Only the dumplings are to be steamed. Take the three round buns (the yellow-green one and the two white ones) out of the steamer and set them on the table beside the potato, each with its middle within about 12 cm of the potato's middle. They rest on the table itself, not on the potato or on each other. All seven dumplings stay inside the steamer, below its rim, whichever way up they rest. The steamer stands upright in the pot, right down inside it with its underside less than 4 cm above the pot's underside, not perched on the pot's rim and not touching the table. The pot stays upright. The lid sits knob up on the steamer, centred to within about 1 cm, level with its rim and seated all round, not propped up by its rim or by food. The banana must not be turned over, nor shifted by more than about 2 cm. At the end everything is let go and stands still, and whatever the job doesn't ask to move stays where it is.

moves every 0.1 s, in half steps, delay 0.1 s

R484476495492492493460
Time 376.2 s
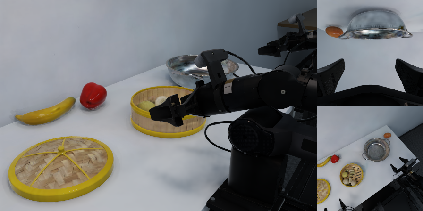C525 R589559514421532552444497417100 L506562394425541552440492420100

R468452487485486483460
R434422484478478474460
R405410483475474466466
R377426481475472463480
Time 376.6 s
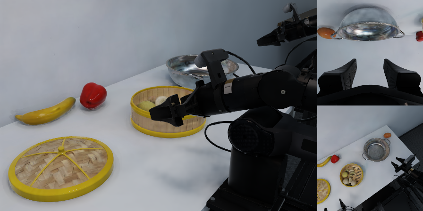C525 R582551512420545541452495412046 L506562394425541552440492420100

R364448481477476462493
R359478477484480462500
R357496474487480462500
R359518464491482464500
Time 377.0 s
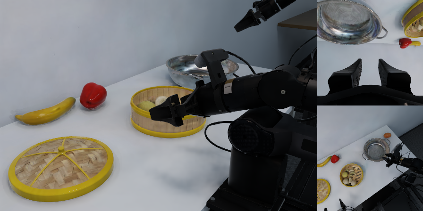C525 R559542507427565521464491407032 L506562394425541552440492420100

R362532458492482466500
R370552449495484466500
R375558445497486470500
R385572438500488470500
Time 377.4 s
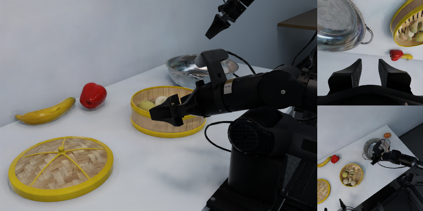C525 R536549499441580510473492404032 L506562394425541552440492420100

R393580435501488472500
R407592432503488473500
R418598429504488475500
R435586439505490479500
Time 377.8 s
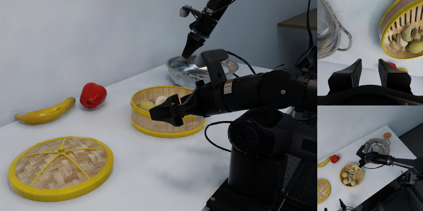C525 R518563487454588506479495402032 L506562394425541552440492420100

R449572451505492484500
R471540474506496491500
R487516492504498495500
R494502502
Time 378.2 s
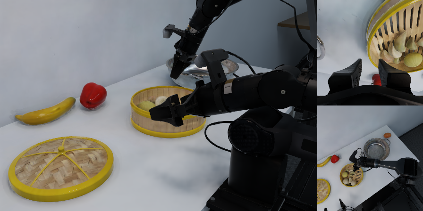C525 R511575479461592505483498401032 L506562394425541552440492420100

R496500505
R498502504
R498502504
R498502504
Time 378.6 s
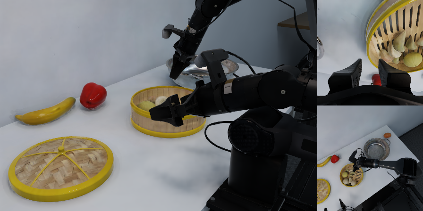C525 R511575478462592505483499401032 L506562394425541552440492420100

R498500504
hold
hold
hold
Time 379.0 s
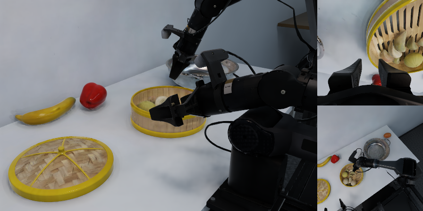C525 R510575479462592506483499401032 L506562394425541552440492420100

R498526507501502502500
R494550512
R494568512
R497576510
R499562506
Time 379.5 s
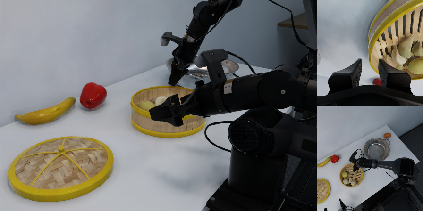C525 R510584480462592507484501401032 L506562394425541552440492420100

R500548503
R497526502
R498512504
R500506503
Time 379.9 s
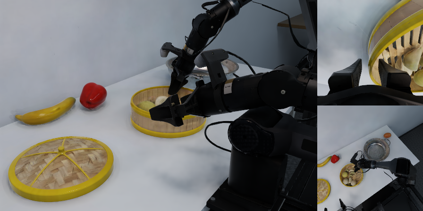C525 R510589480462592507484501401032 L506562394425541552440492420100

R500504503
R501504502
R502504503
R502502503498504501468
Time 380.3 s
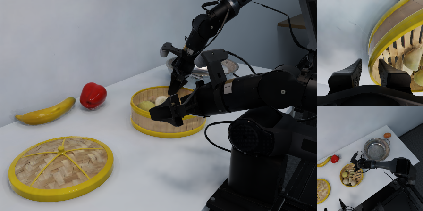C525 R510589480462592507483500401032 L506562394425541552440492420100

R501500502498502501468
R500498500500502500483
R500498500500500500494
R500498500500500500494
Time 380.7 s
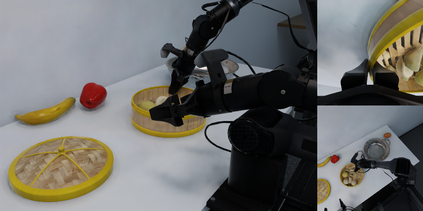C525 R510590480462592507482500402007 L506562394425541552440492420100

R500498500500500500494
hold
R500476500
R502456499
R503418500
R498380497
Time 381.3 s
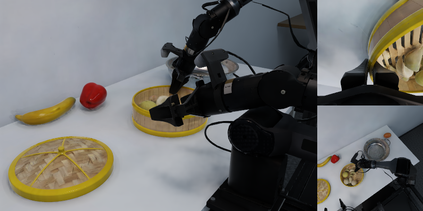C525 R511589481464593508483502402007 L506562394425541552440492420100

R491354494496502505494
R482336489491504512494
R490358497491508514494
R504388509492514513494
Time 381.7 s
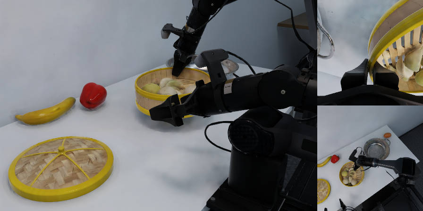C525 R512570482467594510483504401007 L506562394425541552440492420100

R529428536494528512494
R547452557494542512494
R561464576494554512494
R567470587495560514494
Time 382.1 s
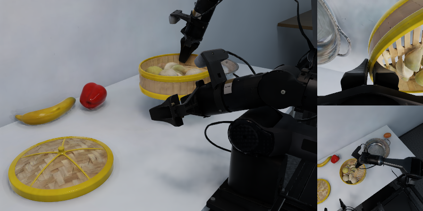C525 R520565489469594514469504405007 L506562394425541552440492420100

R568470592496564515494
R566468590497564517494
R566470590499564516494
R568472592499562516494
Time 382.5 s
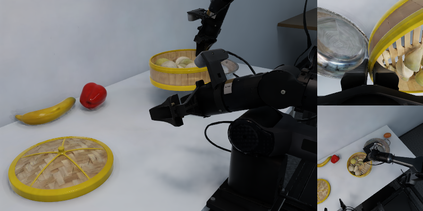C525 R537565507478594525435505424007 L506562394425541552440492420100

R570474592501562514494
R574476594501562512494
R574476594501564512494
R574476594502564513494
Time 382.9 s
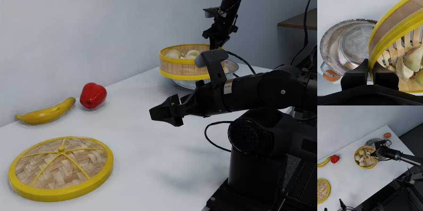C525 R549565521486594532415505447007 L506562394425541552440492420100

R572478591502560513494
R568478589504558512494
R555478574506548511494
R541476559506538511494
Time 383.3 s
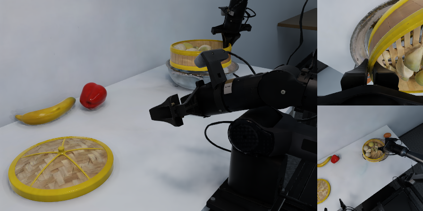C525 R564566536497594535402505479007 L506562394425541552440492420100

R517476537506522511494
R500476520506510511494
R490476510506504511494
R488476507506502511494
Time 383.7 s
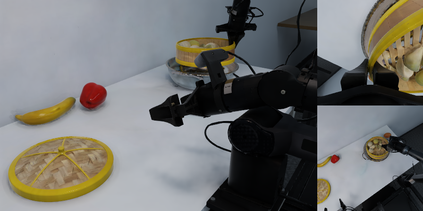C525 R569566541501593536401505491007 L506562394425541552440492420100

R488476507506502511494
R488476507506502511494
R488478507504502509494
R486484505503500508494
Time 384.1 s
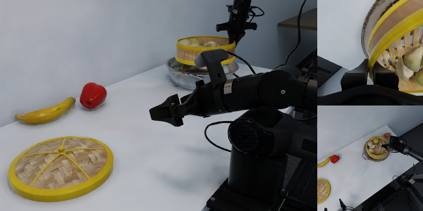C525 R569564541500593537400503492007 L506562394425541552440492420100

R488488504
R492492503
R494496502
R496498501
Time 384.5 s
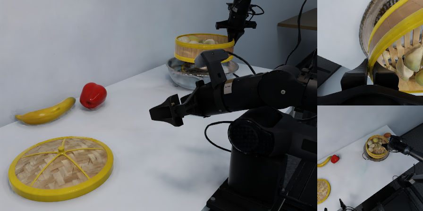C525 R568563542498593538400501492007 L506562394425541552440492420100

hold
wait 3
R496524501
R493546500
R494572499
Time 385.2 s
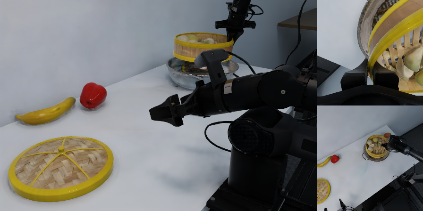C525 R566564543495592539400498492007 L506562394425541552440492420100

R500594497
R505596496
R505592496
R504572495
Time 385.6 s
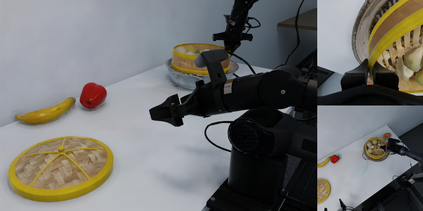C525 R566576543496592538400499492007 L506562394425541552440492420100

R504556495
R505544494
R508540494
R510530493
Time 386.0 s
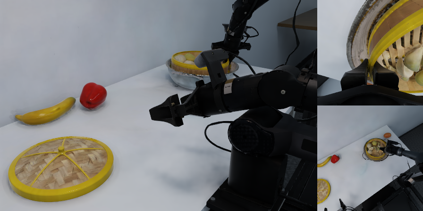C525 R565583543495592539400498492007 L506562394425541552440492420100

R511524492
R514522492498498494494
R514522492498498494494
R514520492497498492494
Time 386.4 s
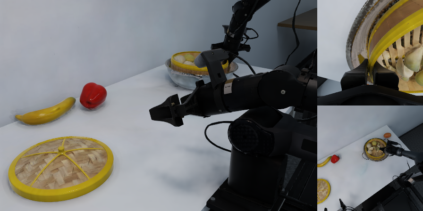C525 R565584543494592540400497492007 L506562394425541552440492420100

R514518492497498492494
R514516492497498492494
R511512494498500494494
R506508495
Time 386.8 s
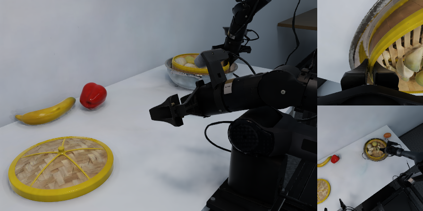C525 R566585543496592539400499492007 L506562394425541552440492420100

R503502498
R503502498
R503502498
hold
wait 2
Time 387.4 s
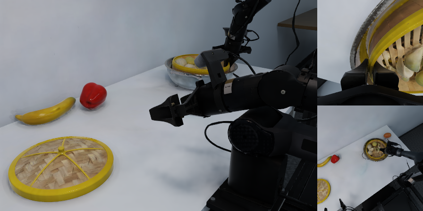C525 R566586543496592539400499492007 L506562394425541552440492420100

hold
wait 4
R503502500499498498520
R503502500499498498520
R503470500499500498513
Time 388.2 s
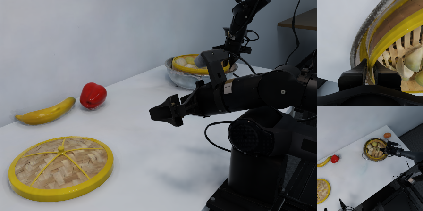C525 R566586543496592539400499492018 L506562394425541552440492420100

R506440501
R499416496
R494410492
R485434486498474497500
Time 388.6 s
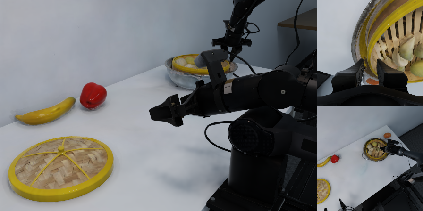C525 R565577543496592539400499492025 L506562394425541552440492420100

R477458482498450494500
R471478481498432491500
R467486485500426493500
R462488486498424494500
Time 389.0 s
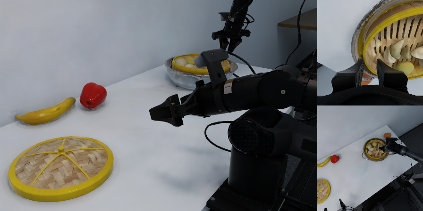C525 R562571540491593536406504466025 L506562394425541552440492420100

R458488486499424496500
R459490488499424496500
R459492488499424496500
R462498486498424494500
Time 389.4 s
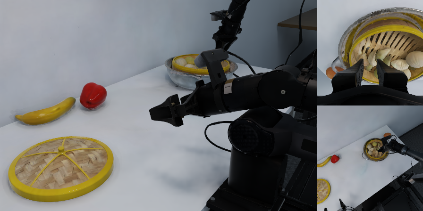C525 R556570536481594528429507429025 L506562394425541552440492420100

R464500485497424492500
R462500486499426496532
R464498485502426496532
R465498483504426499518
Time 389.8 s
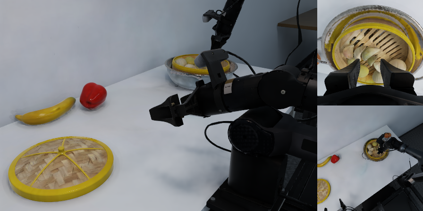C525 R550570533475595518466508406047 L506562394425541552440492420100

R465498483506424501500
R464498485507424502500
R463498483507426502500
R463498483507426502500
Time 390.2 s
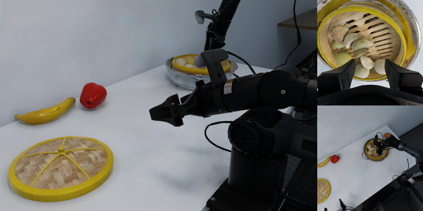C525 R543570529469595508514513402057 L506562394425541552440492420100

R464498482507426502500
R464498482507424502500
R464498482505424504500
R463498480505424504500
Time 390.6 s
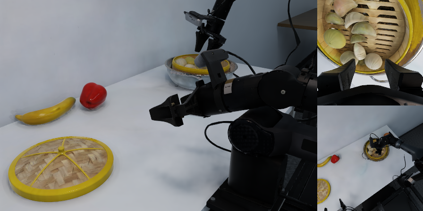C525 R538570526467594499549517415057 L506562394425541552440492420100

R463498477505424504500
R475496483502450503500
R489496488500474503500
R497496492497492502500
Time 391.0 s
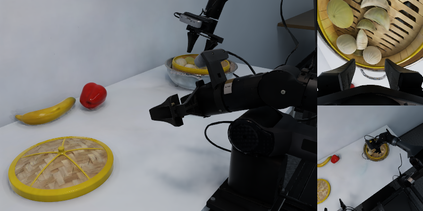C525 R533570524467594490576520438057 L506562394425541552440492420100

R499498496
R498498497
R498498497
hold
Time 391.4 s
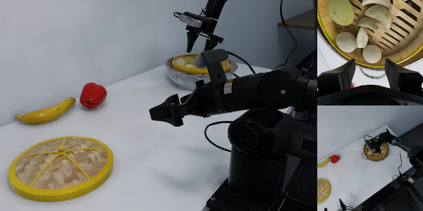C525 R533570524467594489577521440057 L506562394425541552440492420100

hold
hold
hold
hold
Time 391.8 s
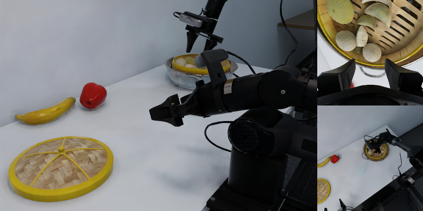C525 R532570523466593488577520440057 L506562394425541552440492420100

hold
R493518498
R485538493
R480554490
R477566489
R480560490
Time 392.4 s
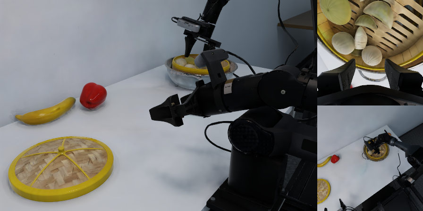C525 R531576523467594488577519439057 L506562394425541552440492420100

R482548493
R485538493
R488532494
R494522495
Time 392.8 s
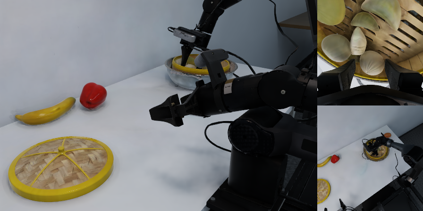C525 R528583521467594487577519439057 L506562394425541552440492420100

R498514497
R500506497503502500495
R502504499503502500495
R502504499503502500492
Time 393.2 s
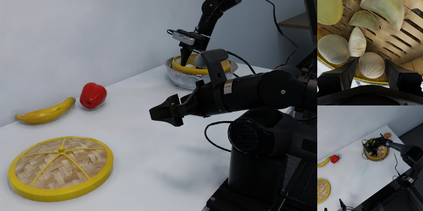C525 R527585521467594488577519439054 L506562394425541552440492420100

R501502502503500500492
R501500502503500500492
R501498502503500500492
R501498502502500499492
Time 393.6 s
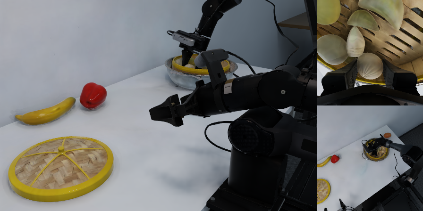C525 R527585521467594488577519439044 L506562394425541552440492420100

R501498502500500500492
R501498502500500500492
R501498502500498500495
R506474505502500499506
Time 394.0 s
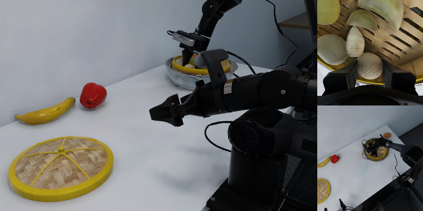C525 R527586521467594488577519439042 L506562394425541552440492420100

R510448510
R512418516
R511398524
R514418557498522504500
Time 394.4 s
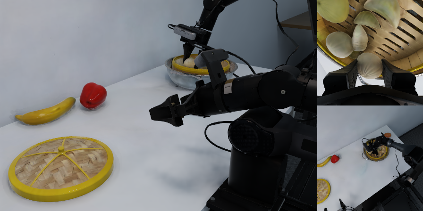C525 R528578522467594490577520440042 L506562394425541552440492420100

R517442584499542506500
R522472611499562508500
R521484626500570510500
R520490635501574514500
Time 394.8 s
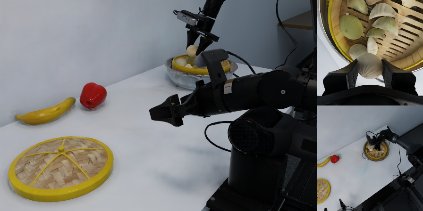C525 R531570535464593496561521423042 L506562394425541552440492420100

R519492637501574514500
R519494637501574514500
R519496637501576512500
R521496639501576512500
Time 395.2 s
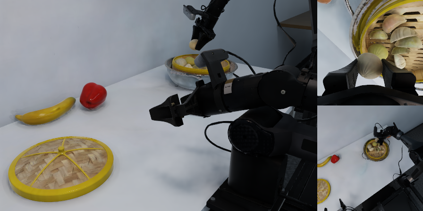C525 R535569557460591513523524406042 L506562394425541552440492420100

R521496639502576513500
R522496638501576514500
R525496638501576514500
R525496638499576513500
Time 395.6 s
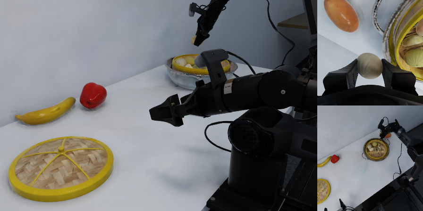C525 R539570579465589530480524405042 L506562394425541552440492420100

R527494637501574512500
R531496633501574512500
R535500631498576511500
R530520612498562507500
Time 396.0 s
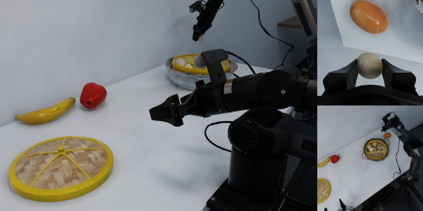C525 R542569602474586544442522422042 L506562394425541552440492420100

R526538590495548504500
R516580555489526496500
R505612531483512490500
R503610515483504490500
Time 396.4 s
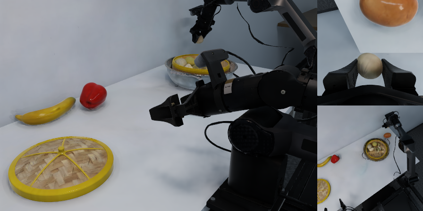C525 R544578616485587546424520438042 L506562394425541552440492420100

R502596506486502491500
R502560506492502496500
R499534508
R498512507
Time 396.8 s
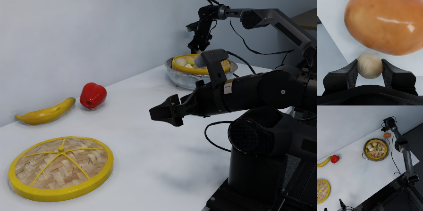C525 R545594617491591540424519438042 L506562394425541552440492420100

R499500506
hold
hold
hold
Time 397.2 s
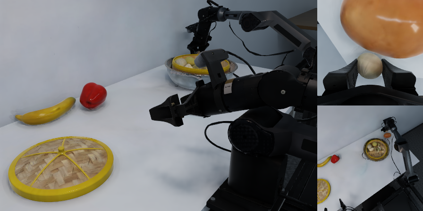C525 R544595618490591540424520438042 L506562394425541552440492420100

hold
hold
hold
hold
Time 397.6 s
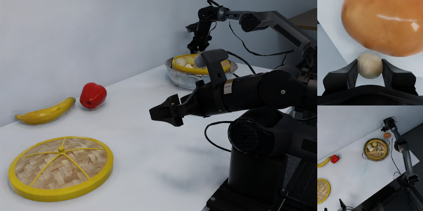C525 R544595618490591540424519438042 L506562394425541552440492420100

hold
hold
hold
R500498500501500502518
R500496500501500502518
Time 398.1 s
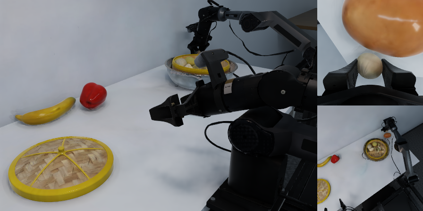C525 R544595618490591540424519438046 L506562394425541552440492420100

R498466501506500505509
R497434502510500507500
R499392496514500509500
R504364489517500510500
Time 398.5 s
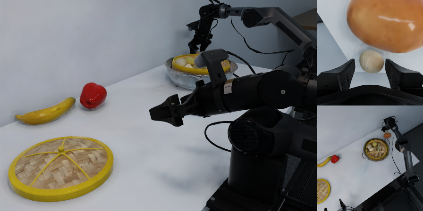C525 R545590617489591541424519438059 L506562394425541552440492420100

R497378462512494509500
R487402442506488508500
R473446406494474505500
R456478376485460503500
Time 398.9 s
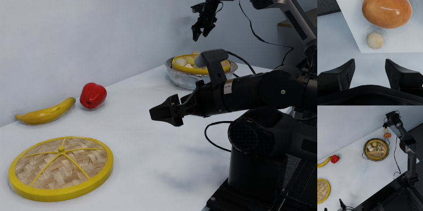C525 R546571612484588545425518437059 L506562394425541552440492420100

R446496356480450503500
R442502351478448504500
R447502350478448504500
R448500349478450504500
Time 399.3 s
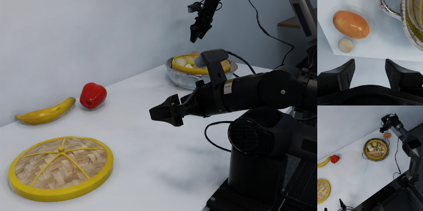C525 R538570589473592528444508418059 L506562394425541552440492420100

R451500350478450504500
R453502346477448502500
R458502345476448501500
R458502345476450501500
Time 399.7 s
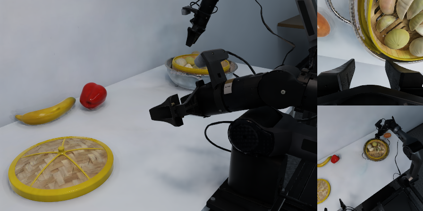C525 R530570565466594508469496405059 L506562394425541552440492420100

R467502368478458501500
R474502390483464500500
R486502431490478500500
R497500462494490499500
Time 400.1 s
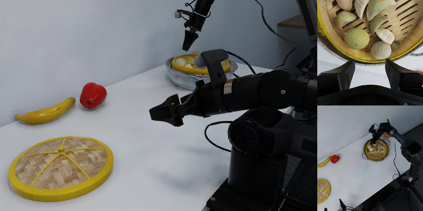C525 R523570545465593490492486401059 L506562394425541552440492420100

R504502482
R505500486
R503500488
R504500489
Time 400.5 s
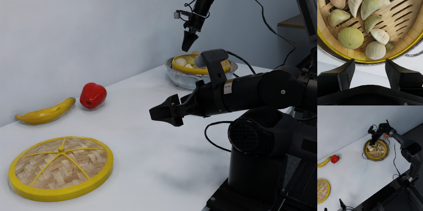C525 R523570542465593488494485401059 L506562394425541552440492420100

R503500490
R502502493
hold
hold
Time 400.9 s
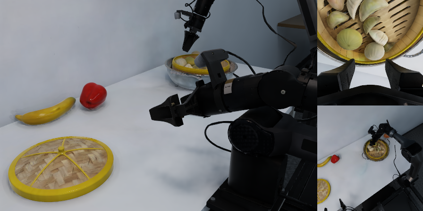C525 R524570542466593487494484401059 L506562394425541552440492420100

hold
hold
R492520496499500498500
R482540493496500495500
R477560489495502494500
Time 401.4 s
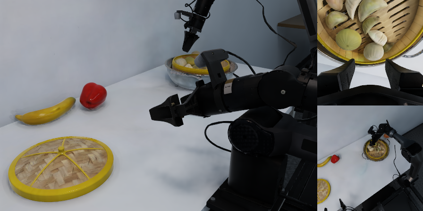C525 R524571541466593487494484401059 L506562394425541552440492420100

R474572492494502492500
R473562497496504495500
R477550502
R476536505
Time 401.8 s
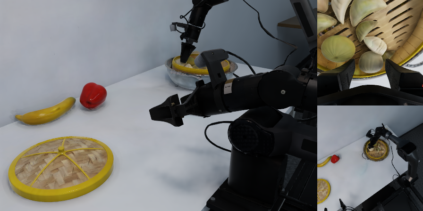C525 R521581538471594483494480402059 L506562394425541552440492420100

R479530505
R485522506
R488516507
R492510506501502502495
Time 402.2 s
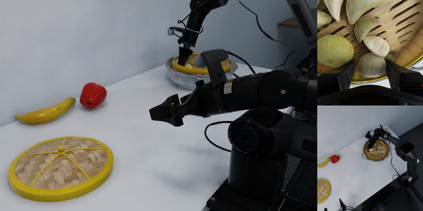C525 R519584538471594483494480402059 L506562394425541552440492420100

R493508508501502502495
R493508508501502502492
R494508509501502502492
R496506508501502502492
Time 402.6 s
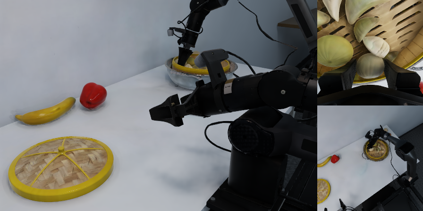C525 R519585537470594483494480402051 L506562394425541552440492420100

R496506505501502502492
R496506505500500500492
R497504502500500500492
R498504501500500500495
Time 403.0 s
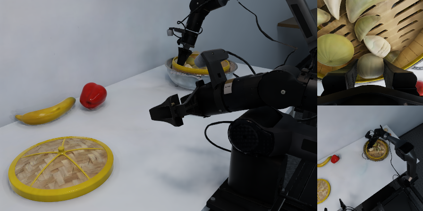C525 R519585538470594483493481402044 L506562394425541552440492420100

R500504500500500500495
R500504500500500500506
hold
R507474500
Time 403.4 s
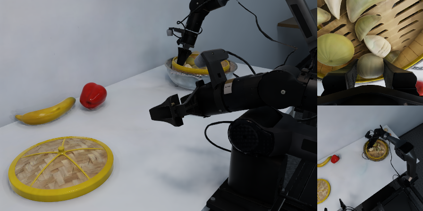C525 R518585538470594483494481402044 L506562394425541552440492420100

R512446499501500502500
R516416508504502509500
R519386519509502516500
R524400562510516517500
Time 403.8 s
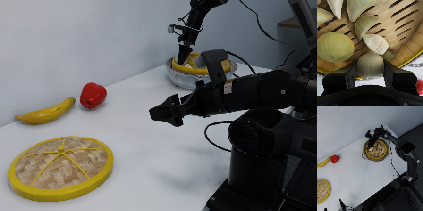C525 R519580539468593484494481402044 L506562394425541552440492420100

R530434597509528513500
R535464631507540510500
R534474651509546508500
R534482661510548510500
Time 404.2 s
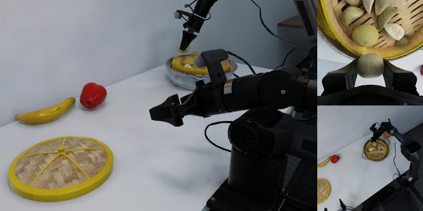C525 R523571558458591496477485404044 L506562394425541552440492420100

R537486664512550509500
R538486663512550509500
R537484661512550509500
R532496638508542507500
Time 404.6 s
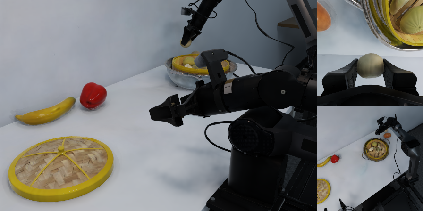C525 R527572582455589510454487412044 L506562394425541552440492420100

R528508616505534504500
R517552574496520495500
R511590542491510487500
R507598517487502485500
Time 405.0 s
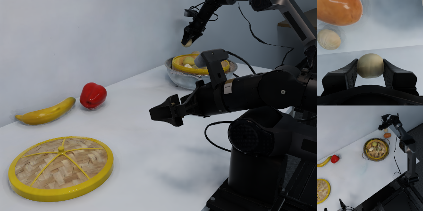C525 R529579601456588520439487422044 L506562394425541552440492420100

R506590505487500485500
R507552502493500490500
R505524504
R504496505
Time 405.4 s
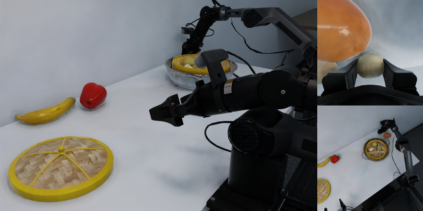C525 R529596602462591513438485423044 L506562394425541552440492420100

R504494502
R506494501
R506494501
R506494501
R506494501
R506494501
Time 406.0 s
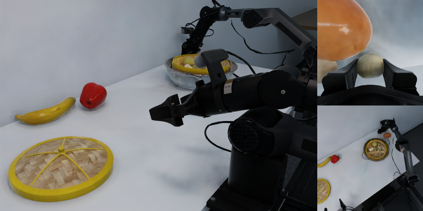C525 R529596602461591514438485423044 L506562394425541552440492420100

R506496501
R506496501
R504496499
R504496499
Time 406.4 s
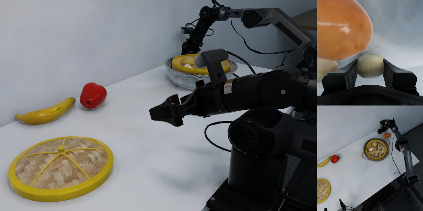C525 R529596602462591514438486423044 L506562394425541552440492420100

R502496499
R502496499
hold
hold
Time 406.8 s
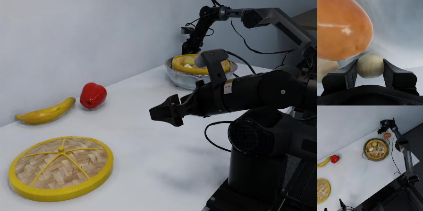C525 R530596602463592514438487423044 L506562394425541552440492420100

hold
R498494501501500502516
R498492501502500503516
R500466500502500503508
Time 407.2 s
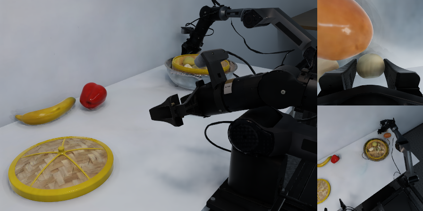C525 R530596602463592514438487423055 L506562394425541552440492420100

R500438500504500505500
R504394495510500510500
R506364488515500514500
R504374465516498511500
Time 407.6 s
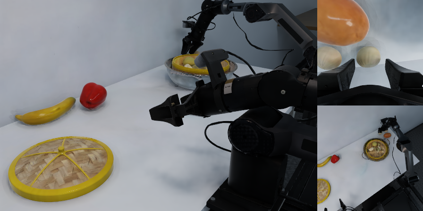C525 R531586600462591515438487422059 L506562394425541552440492420100

R498402444514496505500
R493448406510494493500
R486482373507490482500
R486498356506490478500
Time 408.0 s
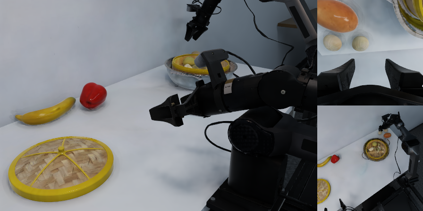C525 R533570590462590519440492420059 L506562394425541552440492420100

R488502352507490475500
R492500354507490475500
R494500358507492475500
R497500381505492479500
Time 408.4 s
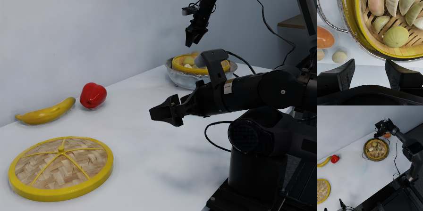C525 R532570564475595519445503417059 L506562394425541552440492420100

R499502401503494483500
R502504442502496489500
R503504473
R502502493
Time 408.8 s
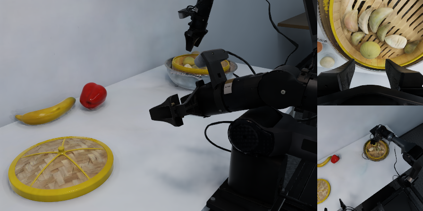C525 R531569549483596520449509415059 L506562394425541552440492420100

R500502497
R499502496
R499502496
hold
hold
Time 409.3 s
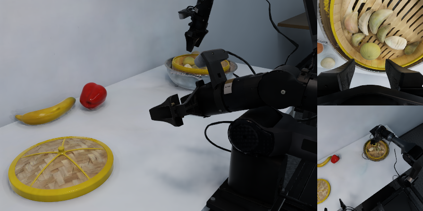C525 R532570549484597520449509415059 L506562394425541552440492420100

hold
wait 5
R493520508
R489542513
R487562519
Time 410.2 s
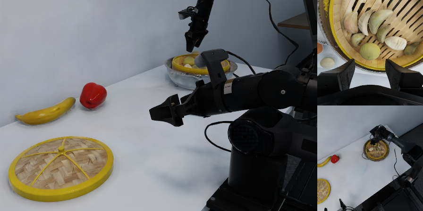C525 R531570549483596521449509415059 L506562394425541552440492420100

R489578518
R491572519
R493560518
R496548515
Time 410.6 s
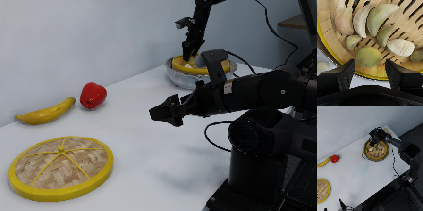C525 R529581551483596521449509414059 L506562394425541552440492420100

R498540514
R500530510
R502520509
R505514506499502498495
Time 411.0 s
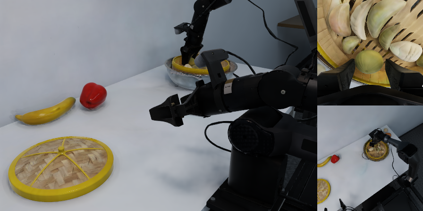C525 R528585552483596521450510414059 L506562394425541552440492420100

R505512506499502498495
R505512506499502498492
R504512505499502498492
R504510502499502498492
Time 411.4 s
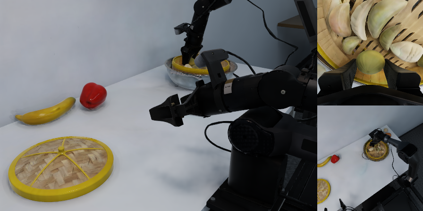C525 R528585552483596521449509414051 L506562394425541552440492420100

R504510502499502498492
R504508502499502498492
R504508502499500498492
R503508500499500498492
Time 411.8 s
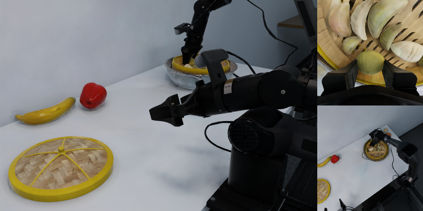C525 R528585552483596521449509415045 L506562394425541552440492420100

R503506500499500498495
R503506500499500498495
R503506500499500498506
R503504500
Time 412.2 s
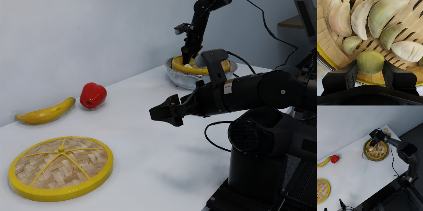C525 R528585552483596521448509415044 L506562394425541552440492420100

R505478494
R507450490
R511418494
R508386501
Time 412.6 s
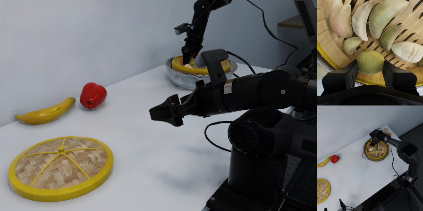C525 R530585552485597520448510415044 L506562394425541552440492420100

R501390539504522512500
R498410568507542520500
R502440593509562523500
R504460606511570524500
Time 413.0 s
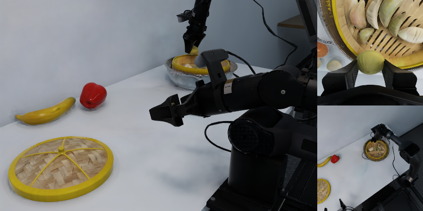C525 R531573560485596523436509423044 L506562394425541552440492420100

R505472611511574522500
R504474614512574523500
R501488599510562520500
R500504584506550515500
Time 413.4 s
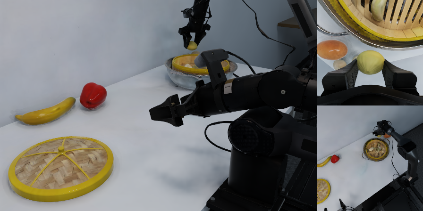C525 R533575581489593534408503461044 L506562394425541552440492420100

R495548554498528501500
R489582528491512492500
R487582509490502490500
R487568502490500493500
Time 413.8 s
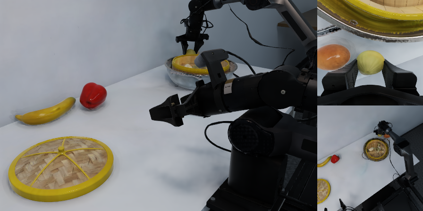C525 R534588588496595532404505473044 L506562394425541552440492420100

R484532502
R481506504
R486502498
R489502496
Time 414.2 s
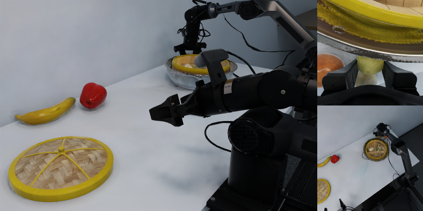C525 R533596590498595530404507473044 L506562394425541552440492420100

R491502494
R492500493
R491502492
R491502492
R492502493
R492500493
R492500493
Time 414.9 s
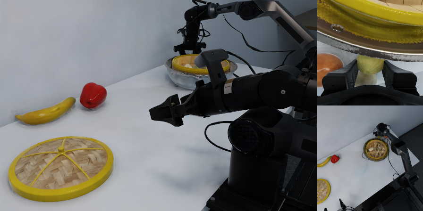C525 R532596590498595530404507473044 L506562394425541552440492420100

R494500495
R496500495
hold
hold
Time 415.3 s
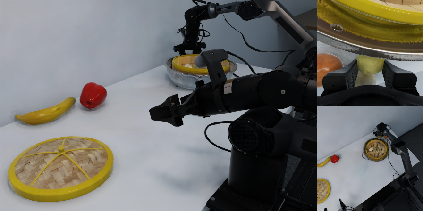C525 R532596590498595530404506473044 L506562394425541552440492420100

R499500498501500502518 L475480503498492494460
R499498498503500500518 L453462507497484490460
R500470500505500504509 L409446515499474486460
R498430507510500507500 L375444523503468483472
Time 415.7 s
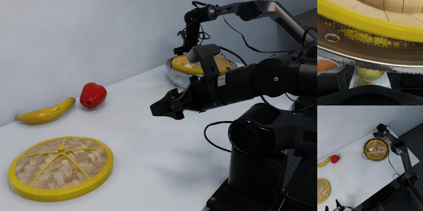C525 R532599588498596528404506472061 L502560395425547547444493418060

R500384507517500513500 L353468519503466483486
R500348507523500518500 L345492515504468485500
R513346511524502519500 L346524504504470485500
R528358514524502519500 L350544496505470486500
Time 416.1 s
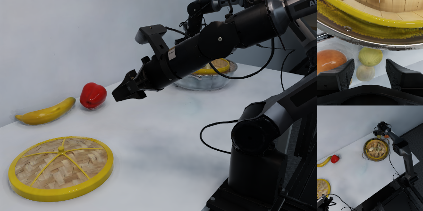C525 R532586587493595532404502473061 L479557398424556532459497409040

R564396523519504516500 L362564485505472486500
R593424531513508515500 L369576477504472489500
R622444541509512516500 L395570476504476492500
R634454543507512517500 L415560476504480495500
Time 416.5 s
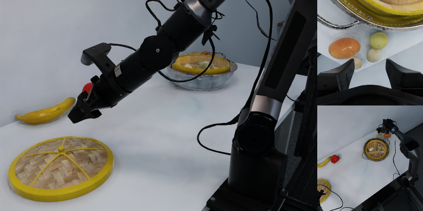C525 R542573588487592537403496475061 L457569395426564521473501404040

R634456540510510517500 L451534484503488498500
R631458540510510517500 L474514492503494500500
R613458536511508514500 L488502497
R595460532509506513500 L492498499
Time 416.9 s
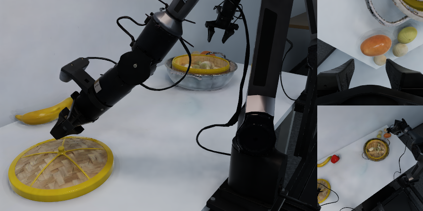C525 R565571594482591538402488483061 L449575393427566517479503402040

R555464521510502510500 L493498498
R525466514509500506500 L494498499
R509468508510500503500 L494498499
R503468508510500503500
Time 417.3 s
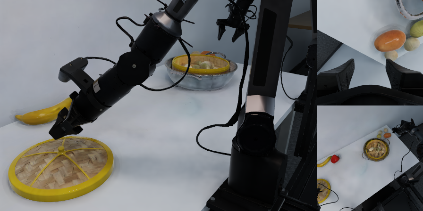C525 R574570596479590539402484485061 L449575393426566517480503402040

R503468508508500501500
R503470508508498501500
R502474506508498501500
R501482504
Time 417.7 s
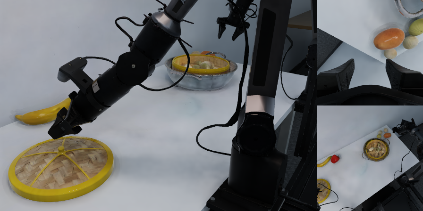C525 R574568596479589541403483485061 L448575393426565517480503402040

R501492504
hold
hold
hold
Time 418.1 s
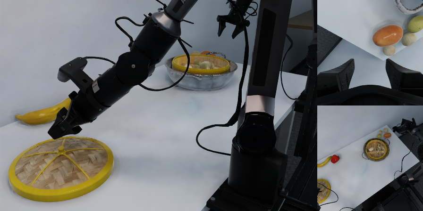C525 R573566597478588542403483484061 L448575393426565517480503402040

L498522501498500501495
L498544501500500503495
L498554501
L506558501
L508550501
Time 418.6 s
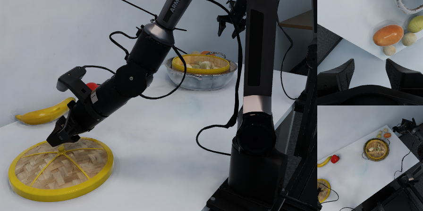C525 R573566597478588543403483484061 L447581393425564517480503402036

L510540503
L508526501
L510514500
L512510499
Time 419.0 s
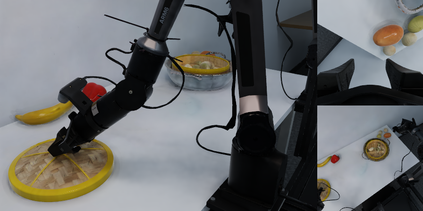C525 R573566597478588543403483484061 L446586393425563517480503402036

L512508499
L512508499
L513510501
L510506500498500497465
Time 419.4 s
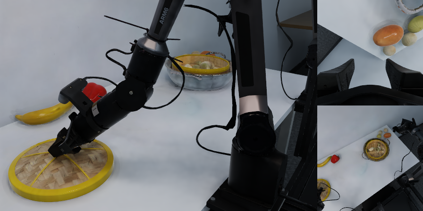C525 R573566597478588543403483484061 L447586393425564517480503402036

L507502500499502498465
L503502500499502498481
L503500500499502498488
L503500500499502498488
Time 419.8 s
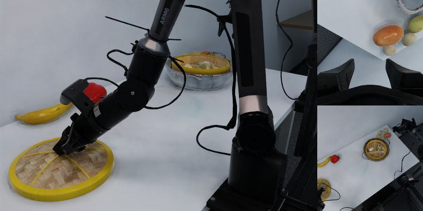C525 R573566597478588543403483484061 L448587393425564517480503402013

L503500500499502498488
L504478499
L504456499
L502412499
L495376496
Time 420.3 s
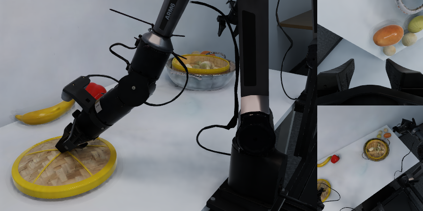C525 R573566597478588543403483484061 L450584393427566517479502402013

L495364506
L500370517
L521406549502512503490
L540436578502524503490
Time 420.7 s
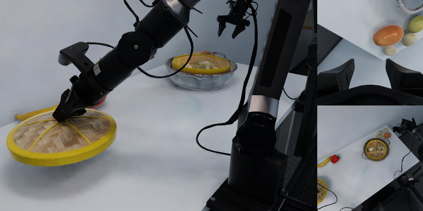C525 R573566597478588543403483484061 L450566394427566518478502403013

L554462604502536503490
L562474618502542503490
L569482623504544505490
L573486623504544505490
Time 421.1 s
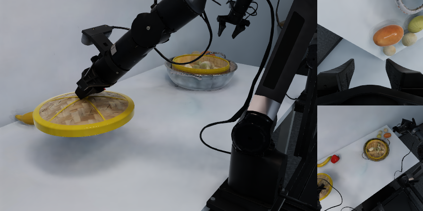C525 R573566597478588543403483484061 L460561411433567532458502409013

L573488623504544502490
L571486624505542504490
L568484626505542504490
L566482630506540505490
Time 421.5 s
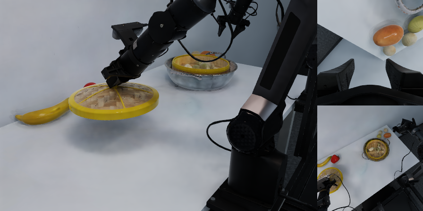C525 R573566597478588543403483484061 L474562431444567549435502424013

L565480631506540505490
L566480633506538505490
L566480633506536505490
L567482632507534502490
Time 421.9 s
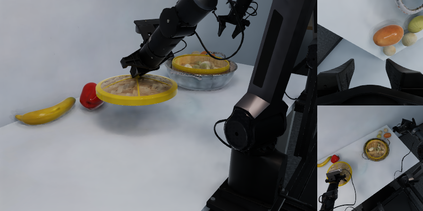C525 R573566597478588543403483484061 L488562454459567562417501444013

L570482632506532501490
L572482631506532501490
L572484631506530501490
L572484628506528501490
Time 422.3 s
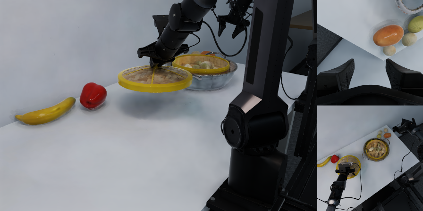C525 R573566597478588543403483484061 L501562475472567569408501461013

L572484628504526499490
L575484629504524499490
L575484629504522499490
L577484627504522499490
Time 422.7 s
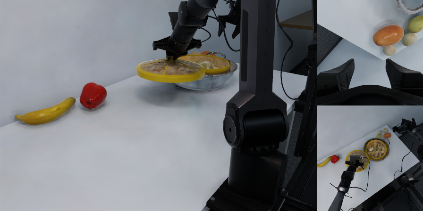C525 R573566597478588543403483484061 L512562493482567572403501474013

L574482624504520499490
L571482619506518501490
L570480615504516499490
L569480613504514499490
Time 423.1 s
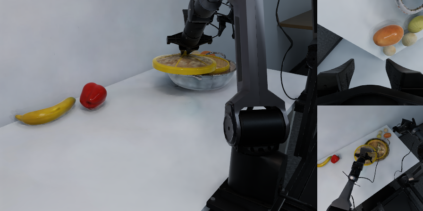C525 R573566597478588543403483484061 L526563515491567574401501487013

L568480609504514499490
L568480606504514499490
L557480587504512499490
L547480570504510499490
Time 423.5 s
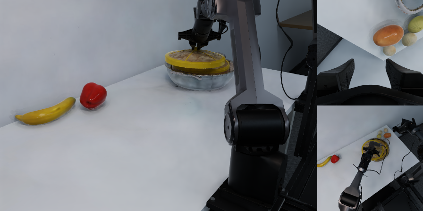C525 R573566597478588543403483484061 L535563531496567574400501494013

L528480541503506498490
L514478519
L508476507
L505474506506500498490
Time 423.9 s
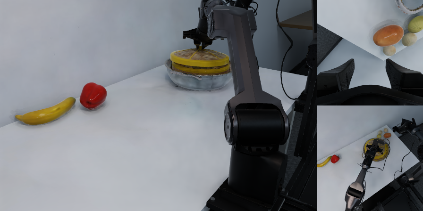C525 R573566597478588543403483484061 L539565537499568573400501497013

L503472508506500498490
L505472506506500498490
L504478505
L504488502
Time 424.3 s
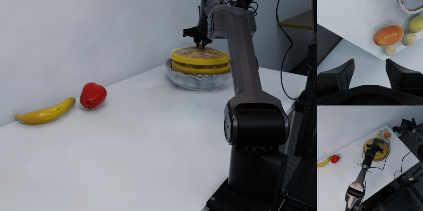C525 R573566597478588543403483484061 L539563538499567574400501497013

L504490502
L503492500
L501492502
hold
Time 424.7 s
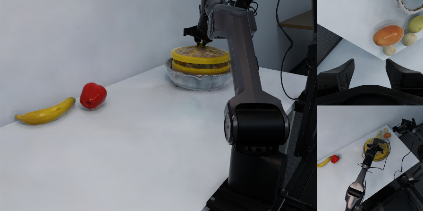C525 R573566597478588543403484484061 L540562538499567575400502497013

hold
hold
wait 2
L504512505
L508522507503500500490
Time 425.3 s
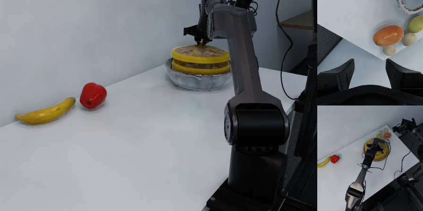C525 R573566597478588543403484484061 L540561538499566575400502498013

L508528507
L505534506
L499532506
L496532505
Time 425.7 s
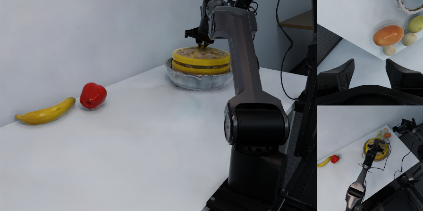C525 R573566597478588543403484484061 L541563539500565576400502498013

L497528502
L497522502
L496518501
L496514501
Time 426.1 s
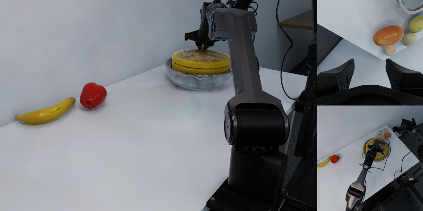C525 R573566597478588543403484484061 L542566539500565576400502498013

L497512502
L497510502
L497508502
L498508501
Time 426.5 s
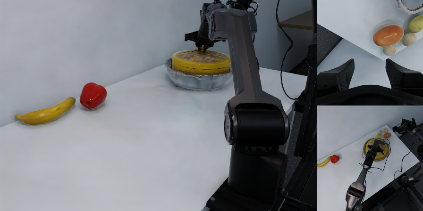C525 R573566597478588543403484484061 L541566539500565576400502498013

L497506500
L499506498
L499506498
L500504500
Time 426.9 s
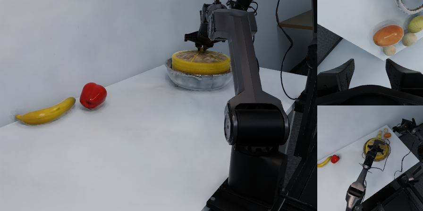C525 R573566597478588543403484484061 L541567539499565576400501498013

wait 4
L499502498498500501522
L499502498498500501522
L499480488498500501516
L500456480
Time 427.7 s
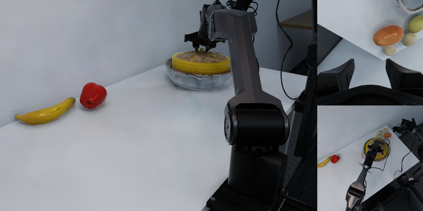C525 R573566597478588543403484484061 L541567539499565576400502497033

L482446469498498501500
L464442462500494500500
L435458446499488498500
L408472436497482500500
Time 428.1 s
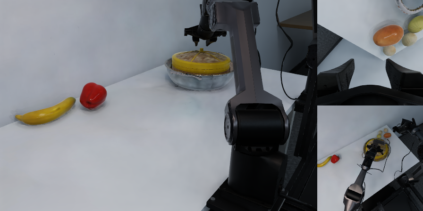C525 R573566597478588543403484484061 L539560535498566575400502496034

L391478429499478498500
L387476427499478498500
L385474425499478498500
L388474426499480498500
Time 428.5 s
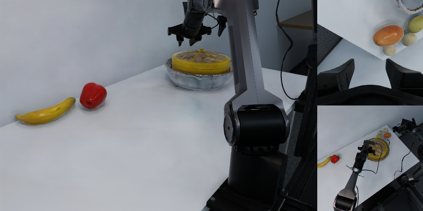C525 R573566597478588543403484484061 L522558523490568572401502484034

L405478436499482498500
L422480445498486501500
L456484468500492500500
L484488485
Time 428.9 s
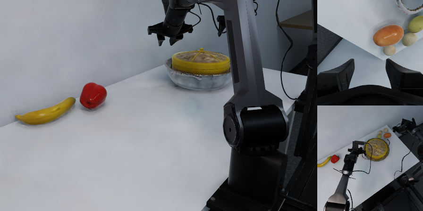C525 R573566597478588543403484484061 L505556513482570570404503473034

L498490494
L501492494
L501492494
L502492496
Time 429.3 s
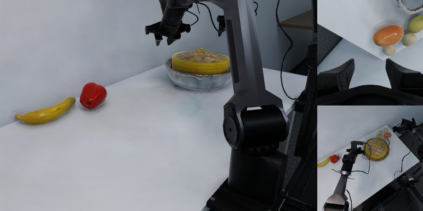C525 R573566597478588543403484484061 L504556512482570569404503472034

L502492499
L502494499
hold
hold
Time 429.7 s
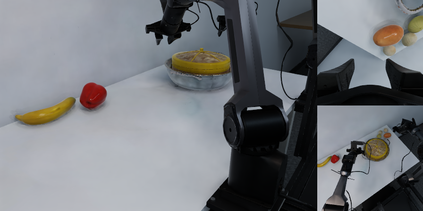C525 R573566597478588543403484484061 L504554512482569570404503473034

hold
hold
hold
hold
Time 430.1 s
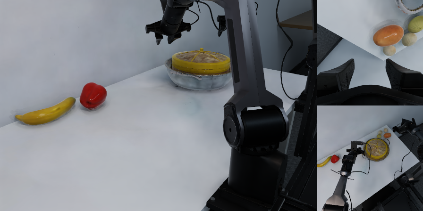C525 R573566597478588543403484484061 L504554512482569570404503473034

hold
hold
hold
hold
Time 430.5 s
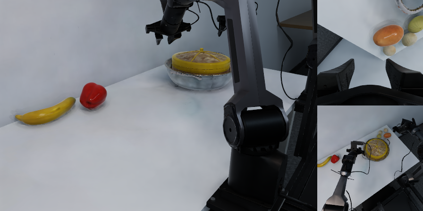C525 R573566597478588543403484484061 L504555512482569570404503473034

hold
hold
hold
hold
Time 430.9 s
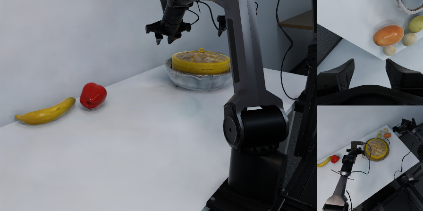C525 R573566597478588543403484484061 L504555512482569570404503473034

done
